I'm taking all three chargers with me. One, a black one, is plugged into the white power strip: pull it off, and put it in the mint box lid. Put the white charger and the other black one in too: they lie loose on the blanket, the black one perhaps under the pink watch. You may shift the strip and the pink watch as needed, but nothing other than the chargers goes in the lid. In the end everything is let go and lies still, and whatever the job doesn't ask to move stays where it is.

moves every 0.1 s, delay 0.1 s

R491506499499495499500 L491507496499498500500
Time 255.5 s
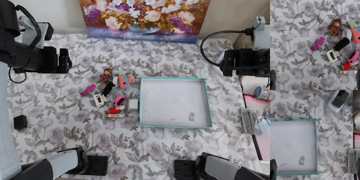C564 R577603322503588547600499494098 L436603327502589546600500497098

R481513499498490498500 L482515493498497500500
R474518498497485497495 L473523488498495500493
R471516497498484497495 L471524487499496500493
R473512498500484496500 L472522487501497500500
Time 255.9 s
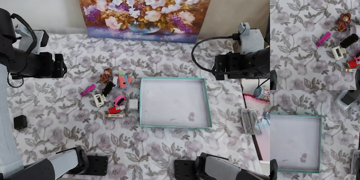C564 R570610322499591542600499506094 L428611323498591541600500505092

R474511498501484496500 L472520489501498500495
R474512498500484496500 L472521490501498500495
R474513498500484496500 L471522491501499500500
R482507499501489497500 L482514495
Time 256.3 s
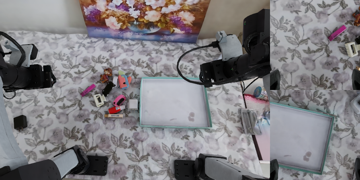C564 R561615322495592539597496523094 L417619319496593537599499513088

R482508498501489498494 L482514495502501500495
R481508498501488497494 L480516494502500500495
R475513497500485497500 L473523490501498499500
R482508497500489498500 L480516494
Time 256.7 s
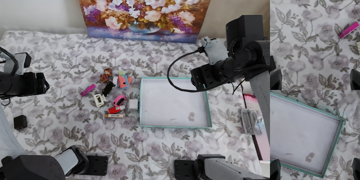C564 R554619322492593537593494535089 L409625315494593536599500517083

R482509498500489498500 L480517496501499499494
R480510499500488498500 L478520496500499499494
R474515497499485497500 L472527491499497498500
R482511498499489498500 L479520493
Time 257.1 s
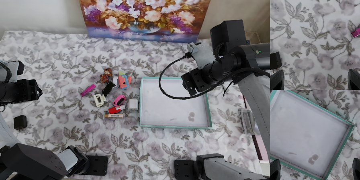C564 R548623321489593535588493547089 L401632312493594534598500521078

R482512499498489498494 L480520494500499499495
R480514500498488497494 L478520494500499499495
R474519498497484497500 L471527490499497499500
R481516498497488497500 L479521493
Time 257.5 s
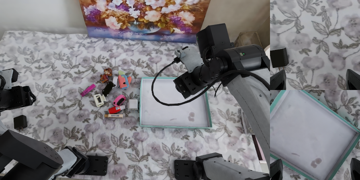C564 R541627321487594532581492558083 L393638309492595531597500526074

R482515499498489497500 L479521494500499499495
R479515499498488497500 L476521493500498500495
R474519498497485497500 L470527489499496499500
R482515498497489498500 L479522492499497498500
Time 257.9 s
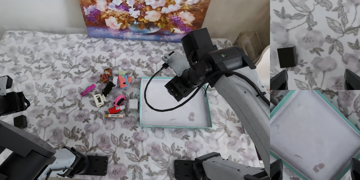C564 R535631321486595528573491568083 L385645306491595529595500530069

R482515498497488498494 L479521492499498499495
R479515498497487498494 L476521491499498500495
R473519496496484497500 L470527487498496499500
R468524495495481496500 L470529486497495499500
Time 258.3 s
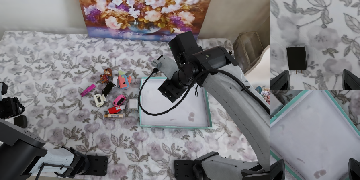C564 R528635321485596524564491576078 L377652303490596527594500534065

R465527495495479496500 L472526488497496500500
R474521496496484497500 L480515492
R473520496496483497495 L488506496
R470521495496482497495 L494500499
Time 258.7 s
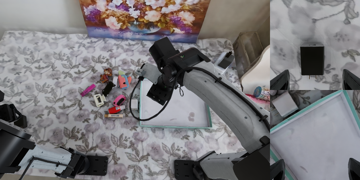C564 R519642321486597517549492587076 L370659300490597524593500538065

R473517495497484498500 L497499500
R470517497497483498500 L498499499
R468515499497482499500
R471512499497484499500
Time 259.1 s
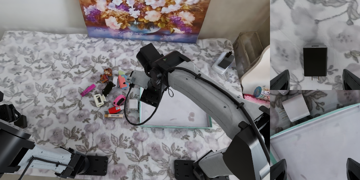C564 R511650320487599511534494594074 L370659300489597524593501537065

R472513497497484499494
R475510496497485500494
R475509497497486500500
R477508497497487500500
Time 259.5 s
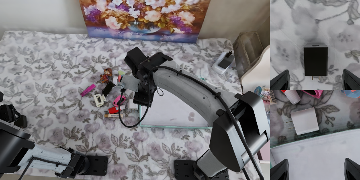C564 R504655320488599507520495598068 L370659300489596524593501537065

R481507496497489500500
R484505496497491500500
R486504496497492500500
R487504496497493500500
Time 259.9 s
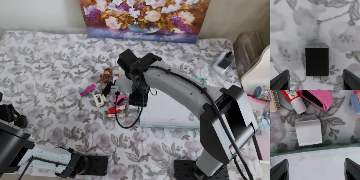C564 R499657321489599505511496599068 L369659300489596524593501537065

R487504495497493500500
R488504495497493500500
R488503495497493500500
R491502495497495500500
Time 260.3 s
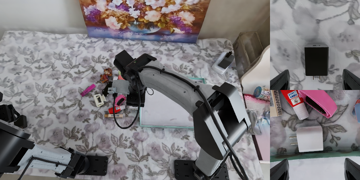C564 R497659321489599504506497600068 L370659300489597524593501537065

R493500495497496500500
R495499495497497500500
R495499495497498500500
R496500494497498500500
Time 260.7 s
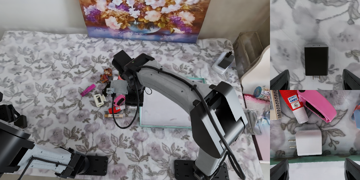C564 R496659321489599505504496600068 L370659300489597524593501537065

R496500494496498500500
R497500494496498500500
R497500494496498500500
R497500494497499500500
R497500494497499500500
R498500494497499500500
R498500494497499500500
R498500494497499500500
R498500494497499500500
R498500494497499500500
R498500494497499500500
R498500495497499499500
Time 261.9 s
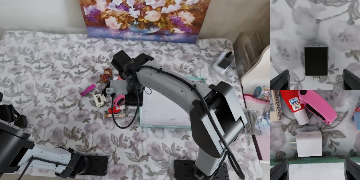C564 R495659321488599504504497600068 L370659300489597524593501537065

R499500496
R500501497
R501501497
R501501498
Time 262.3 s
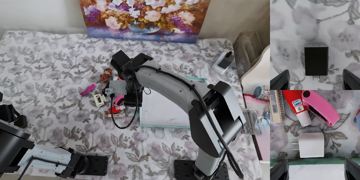C564 R495659320488599503503498600068 L370659300490597524593501537065

R501501498
R501500498
R501501498
R501500498
R501509498 L500511501
R501518498499499499500 L500521501
R501527498 L501531501
R503534497498498499500 L503538500
R502535498 L502538501
R501533499 L500536502
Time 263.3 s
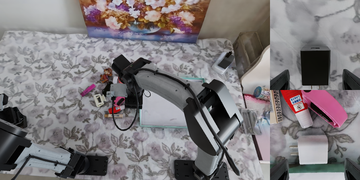C564 R495667319489599501502499600068 L370669299491597523593499537065

R500522501500498501460 L499524502501499502460
R500513501500498501460 L499514502501499502460
R500506501500499501460 L499506502501500502460
R501505500500499500460 L500505502501500501461
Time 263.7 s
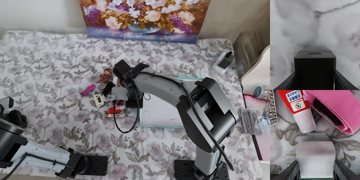C564 R495671319489599500501500600041 L370673300490597524593500537040

R501505500500500500460 L502505501500500500461
R502506500500500500460 L504505500500500500461
R502492500500507500490 L504490500500501500490
R501478500500514500490 L504474501500503500490
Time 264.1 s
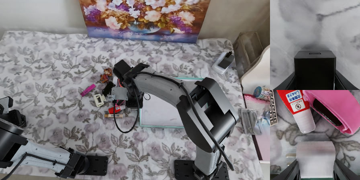C564 R495671319489599501501500600041 L369673300490597524593501537040

R503465500500521500490 L515456503500507500490
R504453500501525501490 L523439506501510501490
R511455499501525501490 L538450507501510501490
R517462497501523500490 L550468509500510500490
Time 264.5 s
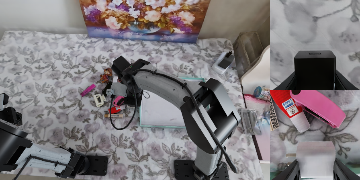C564 R495663320488599502521500598041 L372660301489596525594502533040

R521471496501522499490 L557489508499509497490
R518479498501517498490 L547501503498506496490
R523484498501517499490 L543502502499504497490
R529488499501517499490 L542500504500503499490
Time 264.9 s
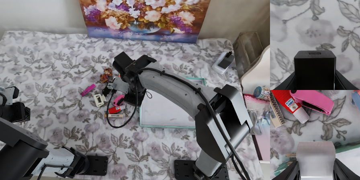C564 R497657318489599503535501594041 L386657303493597525597500523040

R535489498501519499490 L548499506500504500490
R529491499502516499490 L537498504
R529492498502516499490 L536499503500502500490
R531494497502516499490 L538502502499502500490
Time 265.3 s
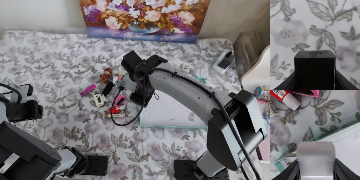C564 R505656317490599504549501587041 L398656305495596527598500518040

R536495497502518499490 L547503503498503500490
R529494500503515500490 L536501500
R528494500503515500490 L534501499498500501490
R529495499503516500490 L535503499498500501490
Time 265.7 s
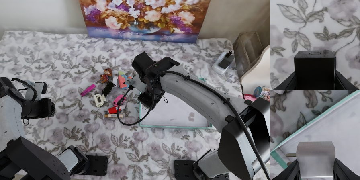C564 R513655315491599505561502580041 L410655308497596528599499512040

R534496498502518499490 L543504500498501500490
R528495500503515500490 L534503499
R528495500503515500490 L531503498498499501490
R530497498503516499490 L534504498498499501490
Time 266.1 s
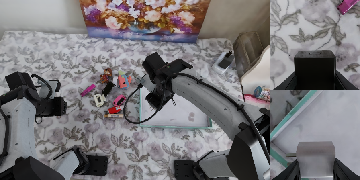C564 R521655314492599506571502570041 L423655310500596528600499506040

R534497497502518499490 L542504500498501501490
R527496498502514499490 L530503498
R528496498503514499490 L528503498499497502490
R530498497502515499490 L530504499499497502490
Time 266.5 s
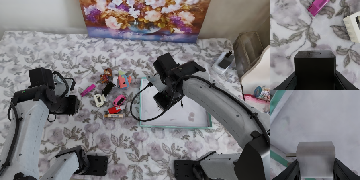C564 R529655313492599508580502559041 L435655311502596527600498500040

R535498495502518499490 L539503500499500502490
R528497497502514499490 L527503499
R527498496502514499490 L525503500500497503490
R529499495501515499490 L527502502500497503490
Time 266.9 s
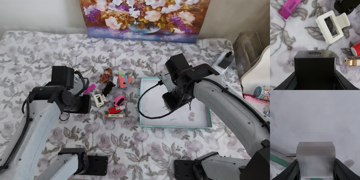C564 R536654313493599509588502548041 L448655312504597526600497495040

R535499493501517498490 L536502505501499503490
R528498494501514498490 L526501506502498502490
R528498493501514498490 L524497510504497502490
R530499493501515498490 L528494514505497502490
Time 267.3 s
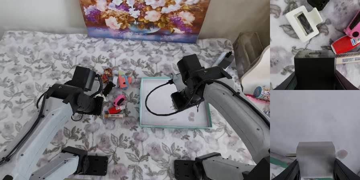C564 R544654312494599511594502535041 L459657310505598521599497490040

R535500491501517498490 L537493516505499503490
R528499492501513498490 L529494514506499502490
R525499492500512498490 L527495514506498502490
R525499493500512498490 L529495514506498502490
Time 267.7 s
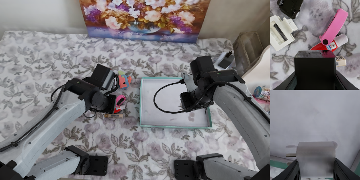C564 R552654310496599512598502521041 L470657312506598521599497486041

R529500492500514498490 L537494516506500502490
R523500492500512498490 L530495514506500501490
R515499492500507498490 L529494514506499501490
R508500494500504498490 L531494513506499501490
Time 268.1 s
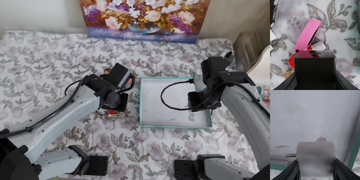C564 R558654310497599512599502511041 L482657314506598521598498482041

R507500494500503498490 L540495514505501501490
R506500494500503498490 L530496511505500501490
R506500494500503498490 L529495512506500501490
R507500494500503498490 L531495512506501501490
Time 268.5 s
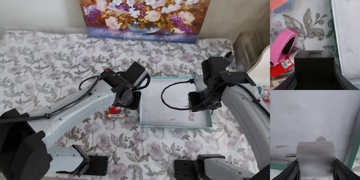C564 R558654310497599511599502511041 L493657316507598521598497478040

R506500494501503498490 L540495513505502501490
R506500494501502498490 L531496511505501501490
R506499495501502498490 L528496510505501502490
R506499496 L525496509505501502490
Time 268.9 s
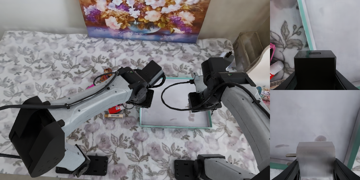C564 R558654309497599511599502510041 L505656318509597521596497473041

R506499496 L527496509505501502490
R506499496 L524497507504501502490
R506499496 L518497506504500503490
R506499496 L509497505504500503490
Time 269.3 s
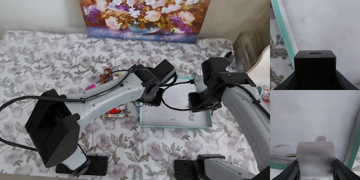C564 R558654309497599512599501510041 L515656320510597522595496470041

R506500497 L507497504504500503490
R505500498 L505498503504499503490
R503501498 L507498503504500503490
R501501499 L508498503504500503490
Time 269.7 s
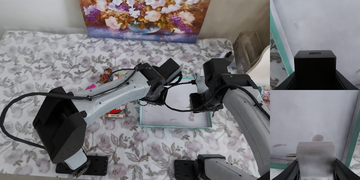C564 R559654309499599513600500509041 L517656321511597522595497469041

L507498503504500503490
L507498504504500503490
L505498503504499503490
L502498503503499503490
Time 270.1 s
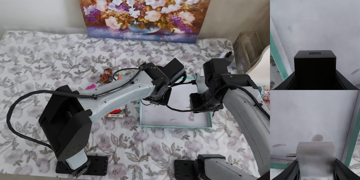C564 R560654308499599512600500509041 L520656321511597522595497468041

L500498502503499503490
L499498502504499503490
L498498502504499502490
L498498502504499502490
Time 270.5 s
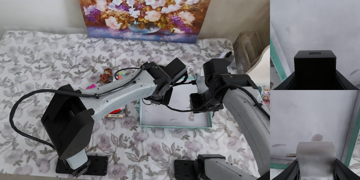C564 R560654308499599512600500509041 L521656321511597521595497468041

L498499502504499502490
L498499502504499502490
L498499501504499502490
L498498502504499502490
L498499502504499502490
L498499501504499502490
L498499502504499502490
L498498502504499502490
L498499502504499502490
L498499502504499502490
L498499501504499502490
L498498502504499502490
L498499501504499502490
L498499502504499502490
L498498502504499502490
L498499501504499502490
L499499502504499502490
L498498502504499502490
L498499502504499502490
L498499502504499502490
R496507502500502500490 L508505501504499502490
R491513504500504501490 L517511500504499502490
R492523505500504500490 L518522501504499502490
R493529507 L515528503504498501490
R497530508 L507528505505498501490
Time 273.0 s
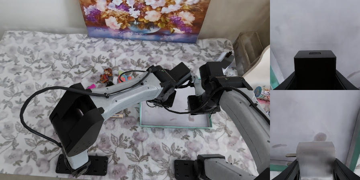C564 R558660307499600509600500505041 L525662320510597520594498467041

R498526510 L502530505505497501490
R498519512503501500490 L499527503505498502490
R498515512503500500490 L499522503505498502490
R498514510 L500517504505499501490
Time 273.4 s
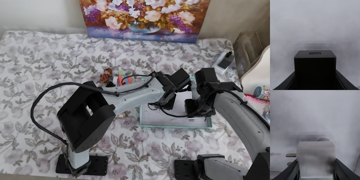C564 R558667307500600509600500504041 L526670320509597520595498468041

R498514508 L500516503505499501490
R499511506502499500524 L499513502505499502522
R499507506502499500524 L497510501504499502522
R499503506502499500522 L497506501504499503521
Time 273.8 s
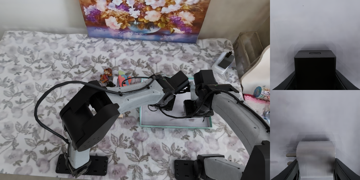C564 R558670308499599510600500504063 L527672321511597522595496468061

R499503505 L496505500504499503500
R499503503 L495505499503499503500
R499503503 L495506499503499503500
R499489502 L494495499503499504500
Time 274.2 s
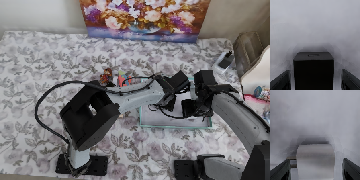C564 R558670308499599511600500504064 L527672321512597522595496468062

R499475502 L494484499503499504500
R503456508501501500500 L494466498503499504500
R506441515502502500500 L496449500504499503500
R515453522503506499500 L495448500504499502500
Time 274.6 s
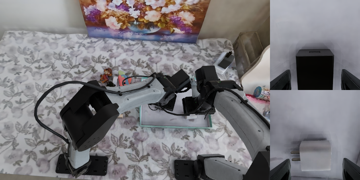C564 R558660312499599514600500503064 L527667321510597521595497468062

R523472524501509499500 L493453498504499502500
R527490524500510499500 L490464495503499503500
R528496530500510499500 L489478495503499504500
R527494536503510498500 L491486496503499504500
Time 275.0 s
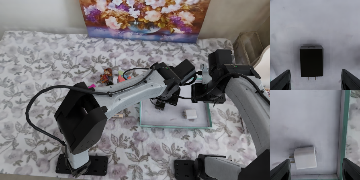C564 R566653318502599515600500492064 L528657321511597521595497468062

R527492540505510498500 L493488498504499503500
R528492542506511498505 L495488499504499502500
R530492544506512498505 L497488501505499501500
R530492545507512498500 L497488501505499501500
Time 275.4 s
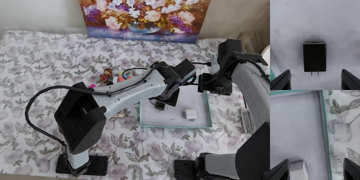C564 R574651328505598517598499481068 L526657321509598520595498468062

R530492545507512498500 L497488501505499500500
R530492544507512498500 L498488501505499500500
R530493544507512498500 L498488501505499500500
R531493544507513498500 L498488501505499500500
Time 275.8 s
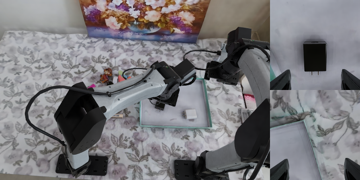C564 R583649340508597521595498469068 L526657321509598520595498468062

R531494544506513498500 L498488501505499500500
R531494543506513498500 L498488501505499500500
R531495541506513498500 L498490501505499500500
R528496535505512498500 L498493500504499501500
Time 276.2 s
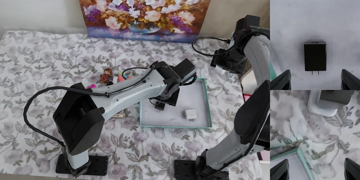C564 R592647352513596525590499457068 L526654321509597523595498468062

R525497531504511498500 L498498500
R521498525503509499500 L497502500
R517500519502507499500 L498502500
R515501516501506499500 L498502500
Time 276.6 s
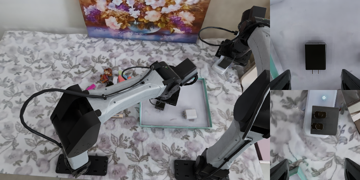C564 R598645360516595528586500450068 L526653321509596525595499469062

R514502514501506499500 L498502500
R513502514501505499500 L498502500
R513503512501505499500 L499502500
R512502512501504499500 L499502500
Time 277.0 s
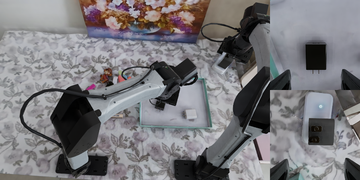C564 R600645363518594528584500446068 L526653321509596525595500469062

R512502513501504499500 L499502500
R512502513501504499500 L499502500
R511503511500503499500 L499502499
R509504507 L499502499
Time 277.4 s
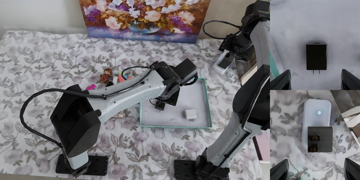C564 R602644365519594529583501444068 L526653321508596525595500469062

R507504505 L499502500
R506504505 L500502499
R507504505 L500502499
R507504506 L500502499
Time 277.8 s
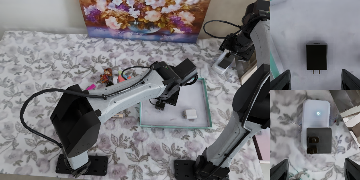C564 R602644365519594528583500444068 L526653321508596525595500469062

R507504506 L500502499
R507504506 L500502499
R507504506 L500502499
R507504506 L499502500
R507504506 L499502500
R506503505 L499502500
R503501504 L499502500
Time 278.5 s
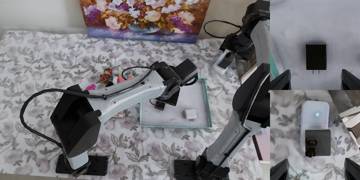C564 R604646366519594527582500443068 L526653321508596525595500469062

R501499504 L499502500
R501498503 L499502500
R500499503
R500499503
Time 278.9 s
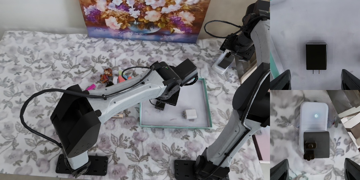C564 R604645366520594527582499443068 L526653321508596525595500469062

R500500503
R500499503
R500500502
R500500502
R500500502
R500500502
R500500502
R500500502
R500500502
R500500502
R500500502
R502510504
R504520506
R506532506
R507540504499499501500
R507541504
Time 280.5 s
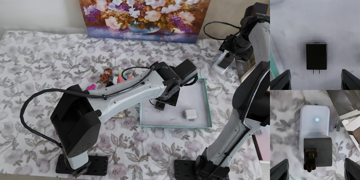C564 R605652367520594528582500442068 L526653321508596525595500469062

R507537506501498500500
R504524506502497500460
R501513505502497500460
R499505503501497500460
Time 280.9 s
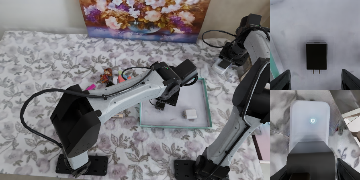C564 R607660368520594528582500442039 L526653321508596525595500469062

R500505501500498500461
R500505501500498500461
R500505501500498500461
R499496501500491500490
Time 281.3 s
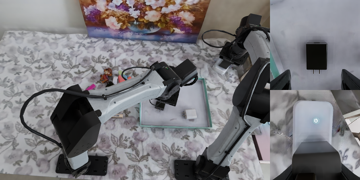C564 R607660368520594528582500442040 L526653321508596525595500469062

R498486501500483500490
R489482501500477500490
R481478501500474500490
R468479502502472500490 L504501512499501494494
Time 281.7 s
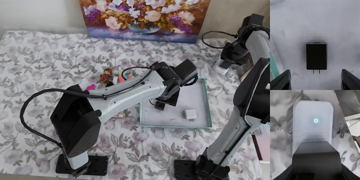C564 R607660368516594528589498455040 L526653321508596525595500469062

R457480501502471501490 L507501523499502489494
R448480500503470502490 L512502535499504483488
R441480499503469502490 L516501543499505479491
R452480500504475503490 L518500532500506482495
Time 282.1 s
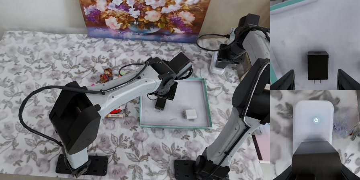C564 R598660368510595530597497478040 L526654330518595524595490470048

R456480500504476502490 L522499531500508480491
R457480499504476502490 L525496534500509477491
R463480498504480502490 L523495528500508480495
R457480498504478503490 L522494535501507478491
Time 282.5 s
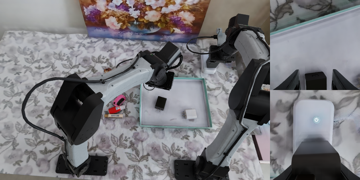C564 R589660369503595530600498497039 L528658339532592521591476467040

R453480498504477503490 L525488539502508476491
R460480497504480503490 L527485534503508478500
R456480496504478503490 L526483539504507477491
R454480496504477503490 L527482541504508475491
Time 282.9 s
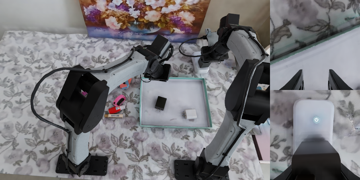C564 R580660370498595531599498514039 L531660349546587518586462466027

R460480495504480503490 L525481535504508477500
R457480495503478504490 L523482538504507476492
R456481494503477504490 L523482539504508475492
R463481495503480504490 L523480534505508478495
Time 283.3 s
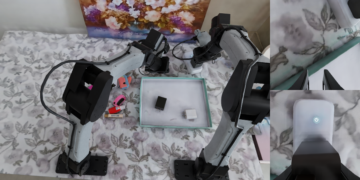C564 R571660370492595530595498531039 L535661359561578516577447464016

R468485495503484504490 L521480534505508478493
R474488496503488504490 L520479530505507479493
R479490497503491504490 L521478530505507479500
R481491497503492504490 L517479526505506482500
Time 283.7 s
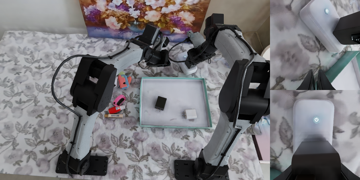C564 R566660370489595529591498541039 L539661369572568514567437462007

R481494497503493504490 L515480521504506484493
R481496497503494504490 L513479518503505485493
R482497497502495504490 L512479516503505486500
R482499497502495504490 L511480515503504487500
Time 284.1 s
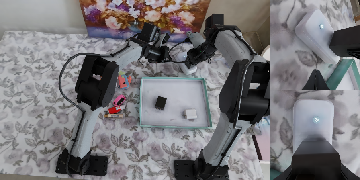C564 R566660370489595530591498542039 L541661373578561513560431460000

R482500497502495504490 L510482514503504488500
R482502497502495504490 L509482514503504489500
R482504497501495504490 L509482514503504489500
R482503497501495504490 L507482512503503490500
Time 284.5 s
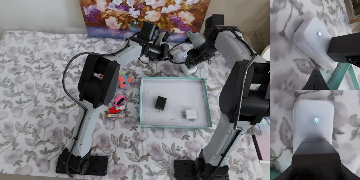C564 R566660370489595530591497542039 L543661376581557512556428460000

R481503497501495504490 L506482508503503491500
R482503497501495504490 L505483506504503493500
R482503497500495504490 L506483505504503493500
R482503497500495504490 L505483505504503493500
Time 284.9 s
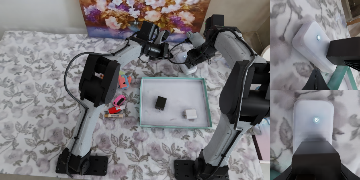C564 R566660370489594531591497542039 L543661377583555512555427460000

R482503497500495504490 L505484505504503494500
R482503497500495504490 L505484505503503494500
R482503497500495504490 L505485505503503494500
R482503497500495504490 L505485505503503494500
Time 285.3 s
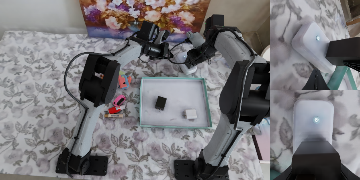C564 R566660370489594531590497543039 L543660377583555512554427459000

R482503497500495504490 L504485504503503494500
R483504496500496504490 L504485504503503494500
R485503495499496504490 L504485504503502494500
R488503494498497504490 L504486505503502494500
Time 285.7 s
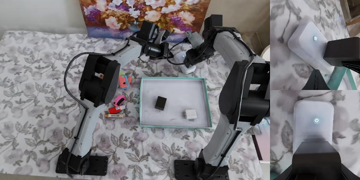C564 R564660370488594533590496544039 L543660377583555512554426459000

R488504494498497504490 L504486504503503494500
R488504494498498504490 L504486504503503494500
R488504494497498504490 L504486504503503494500
R489503494497498504490 L504486504503502495500
R489503494497498504490 L504486504503502495500
R489504494497498504490 L504486504503502495500
R489503494497498504490 L504486504503502495500
R489504494497498504490 L504486504503502495500
R489503494497498504490 L504487504502502495500
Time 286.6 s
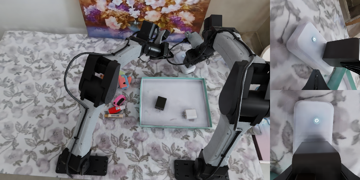C564 R564660371488594533589496545039 L543660378584554512553426459000

R489503494497498504490 L503488504502502495500
R489504494497498504490 L502492503502501497500
R489503494497498504490 L500497502
R489504494497498504490
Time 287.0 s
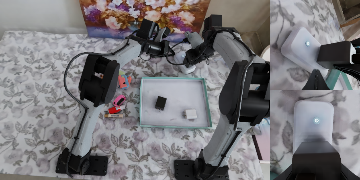C564 R564660371488594533589496545039 L544657378585551512550425457000

R489504494497498504490
R489504494497498504490 L510505503
R489503494497498504490 L519510504500502499500
R490503494497498504490 L529516506
R490503494497498503490 L534521504
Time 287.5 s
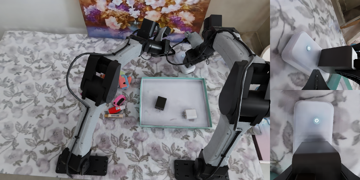C564 R564660371487594533589496545039 L547659382586550513550425456000

R491503494497498503490 L534522498
R492503494497499503490 L529520497499502501500
R493503494497499503490 L518517498
R493503494497499503490 L508516501
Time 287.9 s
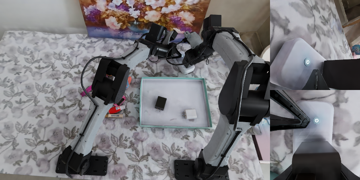C564 R563660371487594533589497545039 L556665381587549509547424455000

R493503494497499503490 L501520499498498503500
R494503494497499502490 L498525498497498505500
R495503494498499502490 L495534495494497507500
R495503494497499502490 L492542492491496510500
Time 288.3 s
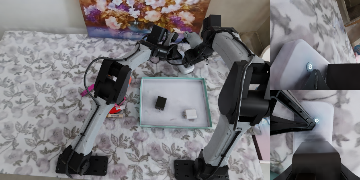C564 R562660371486593533589497546039 L556667381587549509548424456000

R496495495499500503490 L493542492491496510500
R498487496500500503490 L493541492491497510500
R499480497501500504490 L492541492491497509500
R500472498503500505490 L492541492492497509500
R500472498503500505490 L492541491492497509500
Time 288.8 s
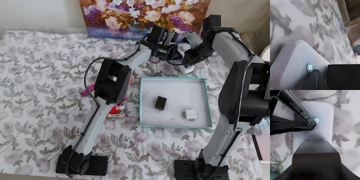C564 R562660371486593533589497546039 L556667381587549509548424456000

R501466499504501505490 L493541491492497509500
R502461501505501505490 L493541491492497509500
R502457502506501504490 L492541491492497509500
R503457504507501504490 L492541491492497510500
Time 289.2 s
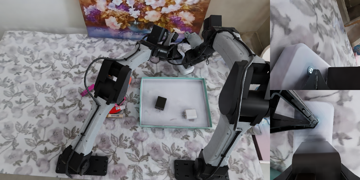C564 R562660369484594530589501546039 L556667381587549508547423456000

R503454508509501504490 L492541491492497510500
R504451510511501504490 L492541492492497510500
R503449510511500504490 L491541492492496510500
R503447511512501504490 L492541492492496510500
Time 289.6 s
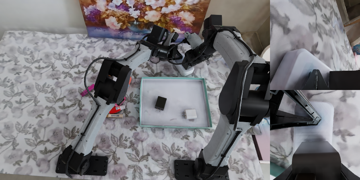C564 R562659368483594528589502546039 L556667381587549508547423456000

R504444512513501504490 L492541492492496510500
R504445513514501504490 L491541493492496510500
R504446513514501503490 L491542493492496510500
R503446514514500503490 L491542492492496510500
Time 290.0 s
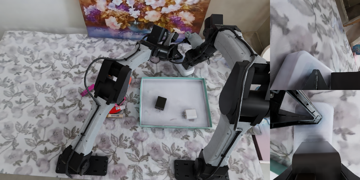C564 R562659367483595528589503545039 L556667381587548508547423456000

R503446514514500503490 L491542492492496510500
R503446514514501503490 L491542492492496511500
R503448514514500503490 L491542492492496511500
R503448514514500503490 L491543492492496511500
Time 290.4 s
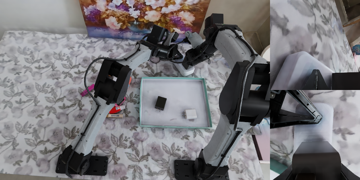C564 R562658368483595528589503545039 L556667381587548508546423456000

R503448514514501503490 L490543492492496511500
R503449514514501503490 L490543492492496511500
R503449514514500502490 L490543492492496511500
R504450514514501502490 L491543492492496511500
R504451514514501502490 L491542491492496511500
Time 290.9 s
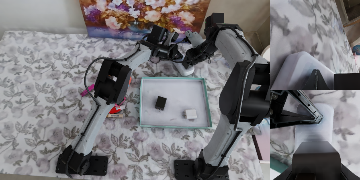C564 R561656368480594529589504546039 L556667382587549509548424456000

R507457511512501500490 L492540490492497509500
R508463509510502500490 L492540490491497509500
R509466508510502499490 L492540490491497510500
R509466508510502499490 L491540490491497510500
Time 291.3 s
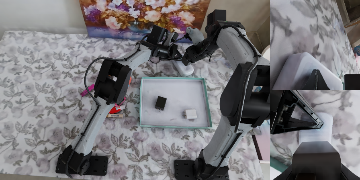C564 R561653369479593531588504546039 L556667382587549509547424456000

R509466508509502499490 L492540490491497510500
R509467507509502499490 L492540490491497510500
R509467507509502499490 L491540490491497510500
R508469494508502498490 L495525493494498507500
R507471481507503498490 L499511496498499504500
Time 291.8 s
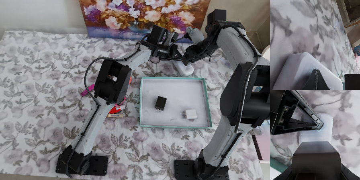C564 R560653369479592532588504546039 L556667382587549509547424456000

R507472482507503498490 L499511496498499504500
R507474477506503497490 L493498495499499503500
R507478474505504497490 L488484495499500502500
R506484465503504496490 L485473494500500501500
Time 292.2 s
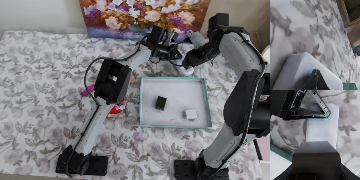C564 R560652360479592532588504546039 L556667381587549509548424456000

R505484463503505496490 L476465491
R504484465504505495490 L468456491
R504485465504505495490 L463447492503500500500
R505488469504505495490 L464438494506501498500
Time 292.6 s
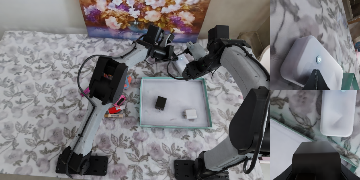C564 R558653345481594529589505545039 L547666379584554508552424462000

R506492473504505496490 L466435491507503496500
R506496476503505496490 L468437488507504496500
R506501485504504496490 L468441485505504496500
R507503493505504496490 L468444484505504497500
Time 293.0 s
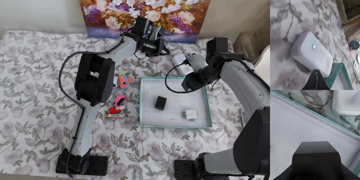C564 R556656335482595526590505544039 L536653379584553511552425460000

R508505499506503497490 L467445484504504497500
R508508504507503497490 L468446483504504497500
R508510507507503497490 L469447482504504497500
R508506510507503497490 L479457483503504497500
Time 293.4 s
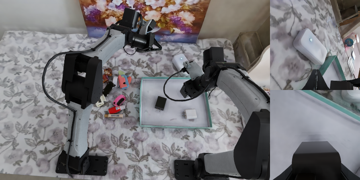C564 R556663332482595525590505544039 L525643377584553511552425460000

R508504512507503497490 L490466485503504497500
R508503512506503497490 L499474487503505497500
R508506509505503497490 L502477489503504497500
R508504507503503497522 L503476490504504497500
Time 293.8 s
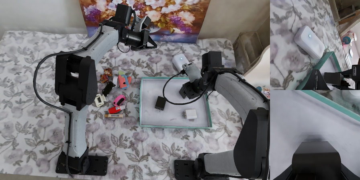C564 R556667333482594529590503544039 L521641376584553510552425460000

R508499507503503497522 L503475491504504497500
R508498507503503497520 L503475492505503496500
R508498503502503497500 L503475492505503496500
R508499501500503497500 L503474493505503496500
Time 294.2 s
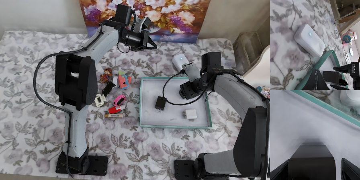C564 R556667335483593531590502544060 L521642375584554509553425460000

R508499500500503497500 L504473493505503496500
R509485499500503497500 L504472494506503496500
R509472498500503497500 L504472494506503496500
R509457497500503497500 L503472494505503496500
R510444499502503497500 L503472494505503496500
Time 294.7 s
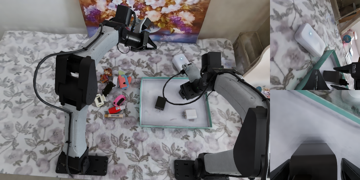C564 R556664334482594529590503544060 L521642375584554509553425461000

R510441498502503497500 L503472494506503496500
R510444493500503497500 L504472494506503496500
R510452489498504497500 L504472494505503496500
R511457488498504497500 L504472494506503496500
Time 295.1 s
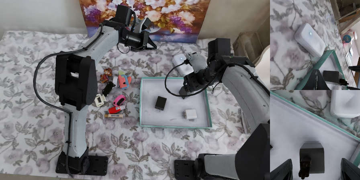C564 R556648336483593533590501544060 L521642375584554509553425461000

R511462488498503497500 L503472494506503496500
R511470489499503497500 L503472494505503496500
R510473490499503497500 L504472494506503496500
R510475491500503497500 L504472494506503496500
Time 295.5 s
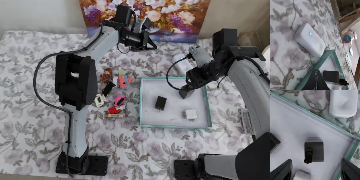C564 R556642334483594530590502544060 L521642375584554509553425461000

R510474493501503497500 L504472494506503496500
R510475495502503497500 L503472494505503496500
R510476495502503497500 L503472494505503496500
R510476495502503497500 L503474495505503496500
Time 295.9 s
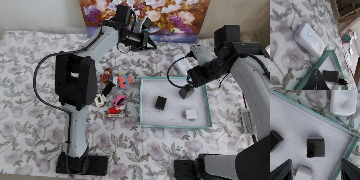C564 R556638334482594530590503544060 L521641375584553509552424460000

R510476495502503497500 L503476495505502497500
R510477495502503497500 L502476495505502497500
R510481495502503497500 L502476496505502497500
R510484495502503497500 L502477496505502497500
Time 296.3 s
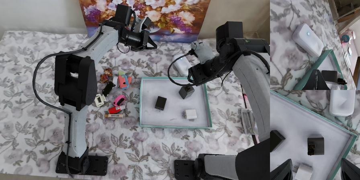C564 R556635333482594530590503544060 L521640375585553509551424460000

R510486496502503497500 L502478496505502497500
R510485496502503497500 L502478496505502497500
R510485497502503497500 L502478496505502497500
R510485497503503497500 L502478496505502497500
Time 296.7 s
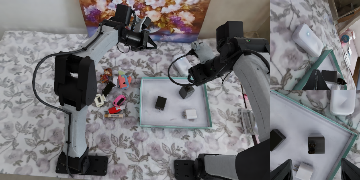C564 R556635333482594529590503544060 L521640375585553509551424460000

R510485498503503497500 L502478496505502497500
R510486498503503497500 L502481496504502498500
R510486498503503497500 L502488497503502498500
R510486498503503497500 L501497499
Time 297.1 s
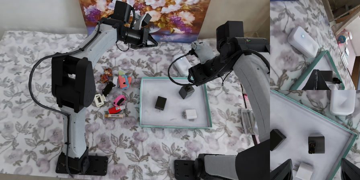C564 R556635333482594529590503544060 L522634374586550510549425456000

R510486498503503497500 L500502500
R510486498503503497500 L501503500
R509487498503503497500 L501503501
R508490498502502498500 L501503501
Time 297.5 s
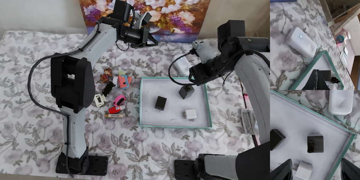C564 R557633333484594531590501543060 L522634374586550510548425455000

R505496498 L500503501
R503500499 L500503501
R502500499 L500503501
R502500500 L500503501
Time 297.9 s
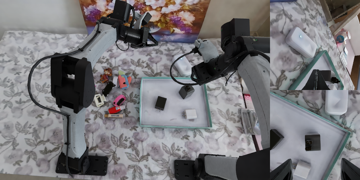C564 R558631332485594532591500542060 L522634374586549510548425455000

L501503501
L501503501
L500503501
L500503501
L500503501
L501503501
L500503501
L500503501
L500503501
L501503500499500501540
L501503500499500501540
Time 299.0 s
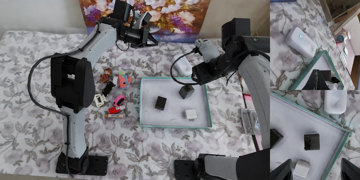C564 R559631332485594532591500542060 L522634374586549510548425455015

L501503501499500501540
L500503501499499501524
L500503501499499501516
L499503501499499501505
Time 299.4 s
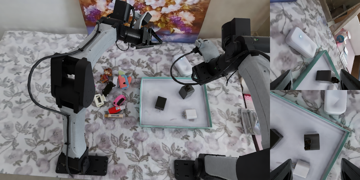C564 R559631332485594532591500542060 L522634374586549510548425455062

L499503502
L499503502
L500503501
L500503501
L499503501
L499503502
L499503502
L500503501
L500503501
L499503502
L499503502
L499503502
L499503501
L499503501
L500503501
L500503501
L500503501
L499503502
L499503502
L499503502
L499503501
L499503501
L500503501
L500503501
L500503501
L499503501
L499503502
L499503502
L499503501
L499503501
L499503501
L499503501
L499503501
L500503501
L500503501
L500502501
L499502501
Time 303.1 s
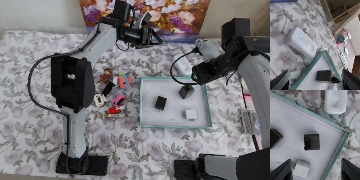C564 R559631332485594532591500542060 L522634374586550510549425455063

L500502501
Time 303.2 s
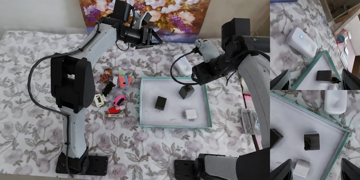C564 R559631332485594532591500542060 L522634374586550510549425455063

done
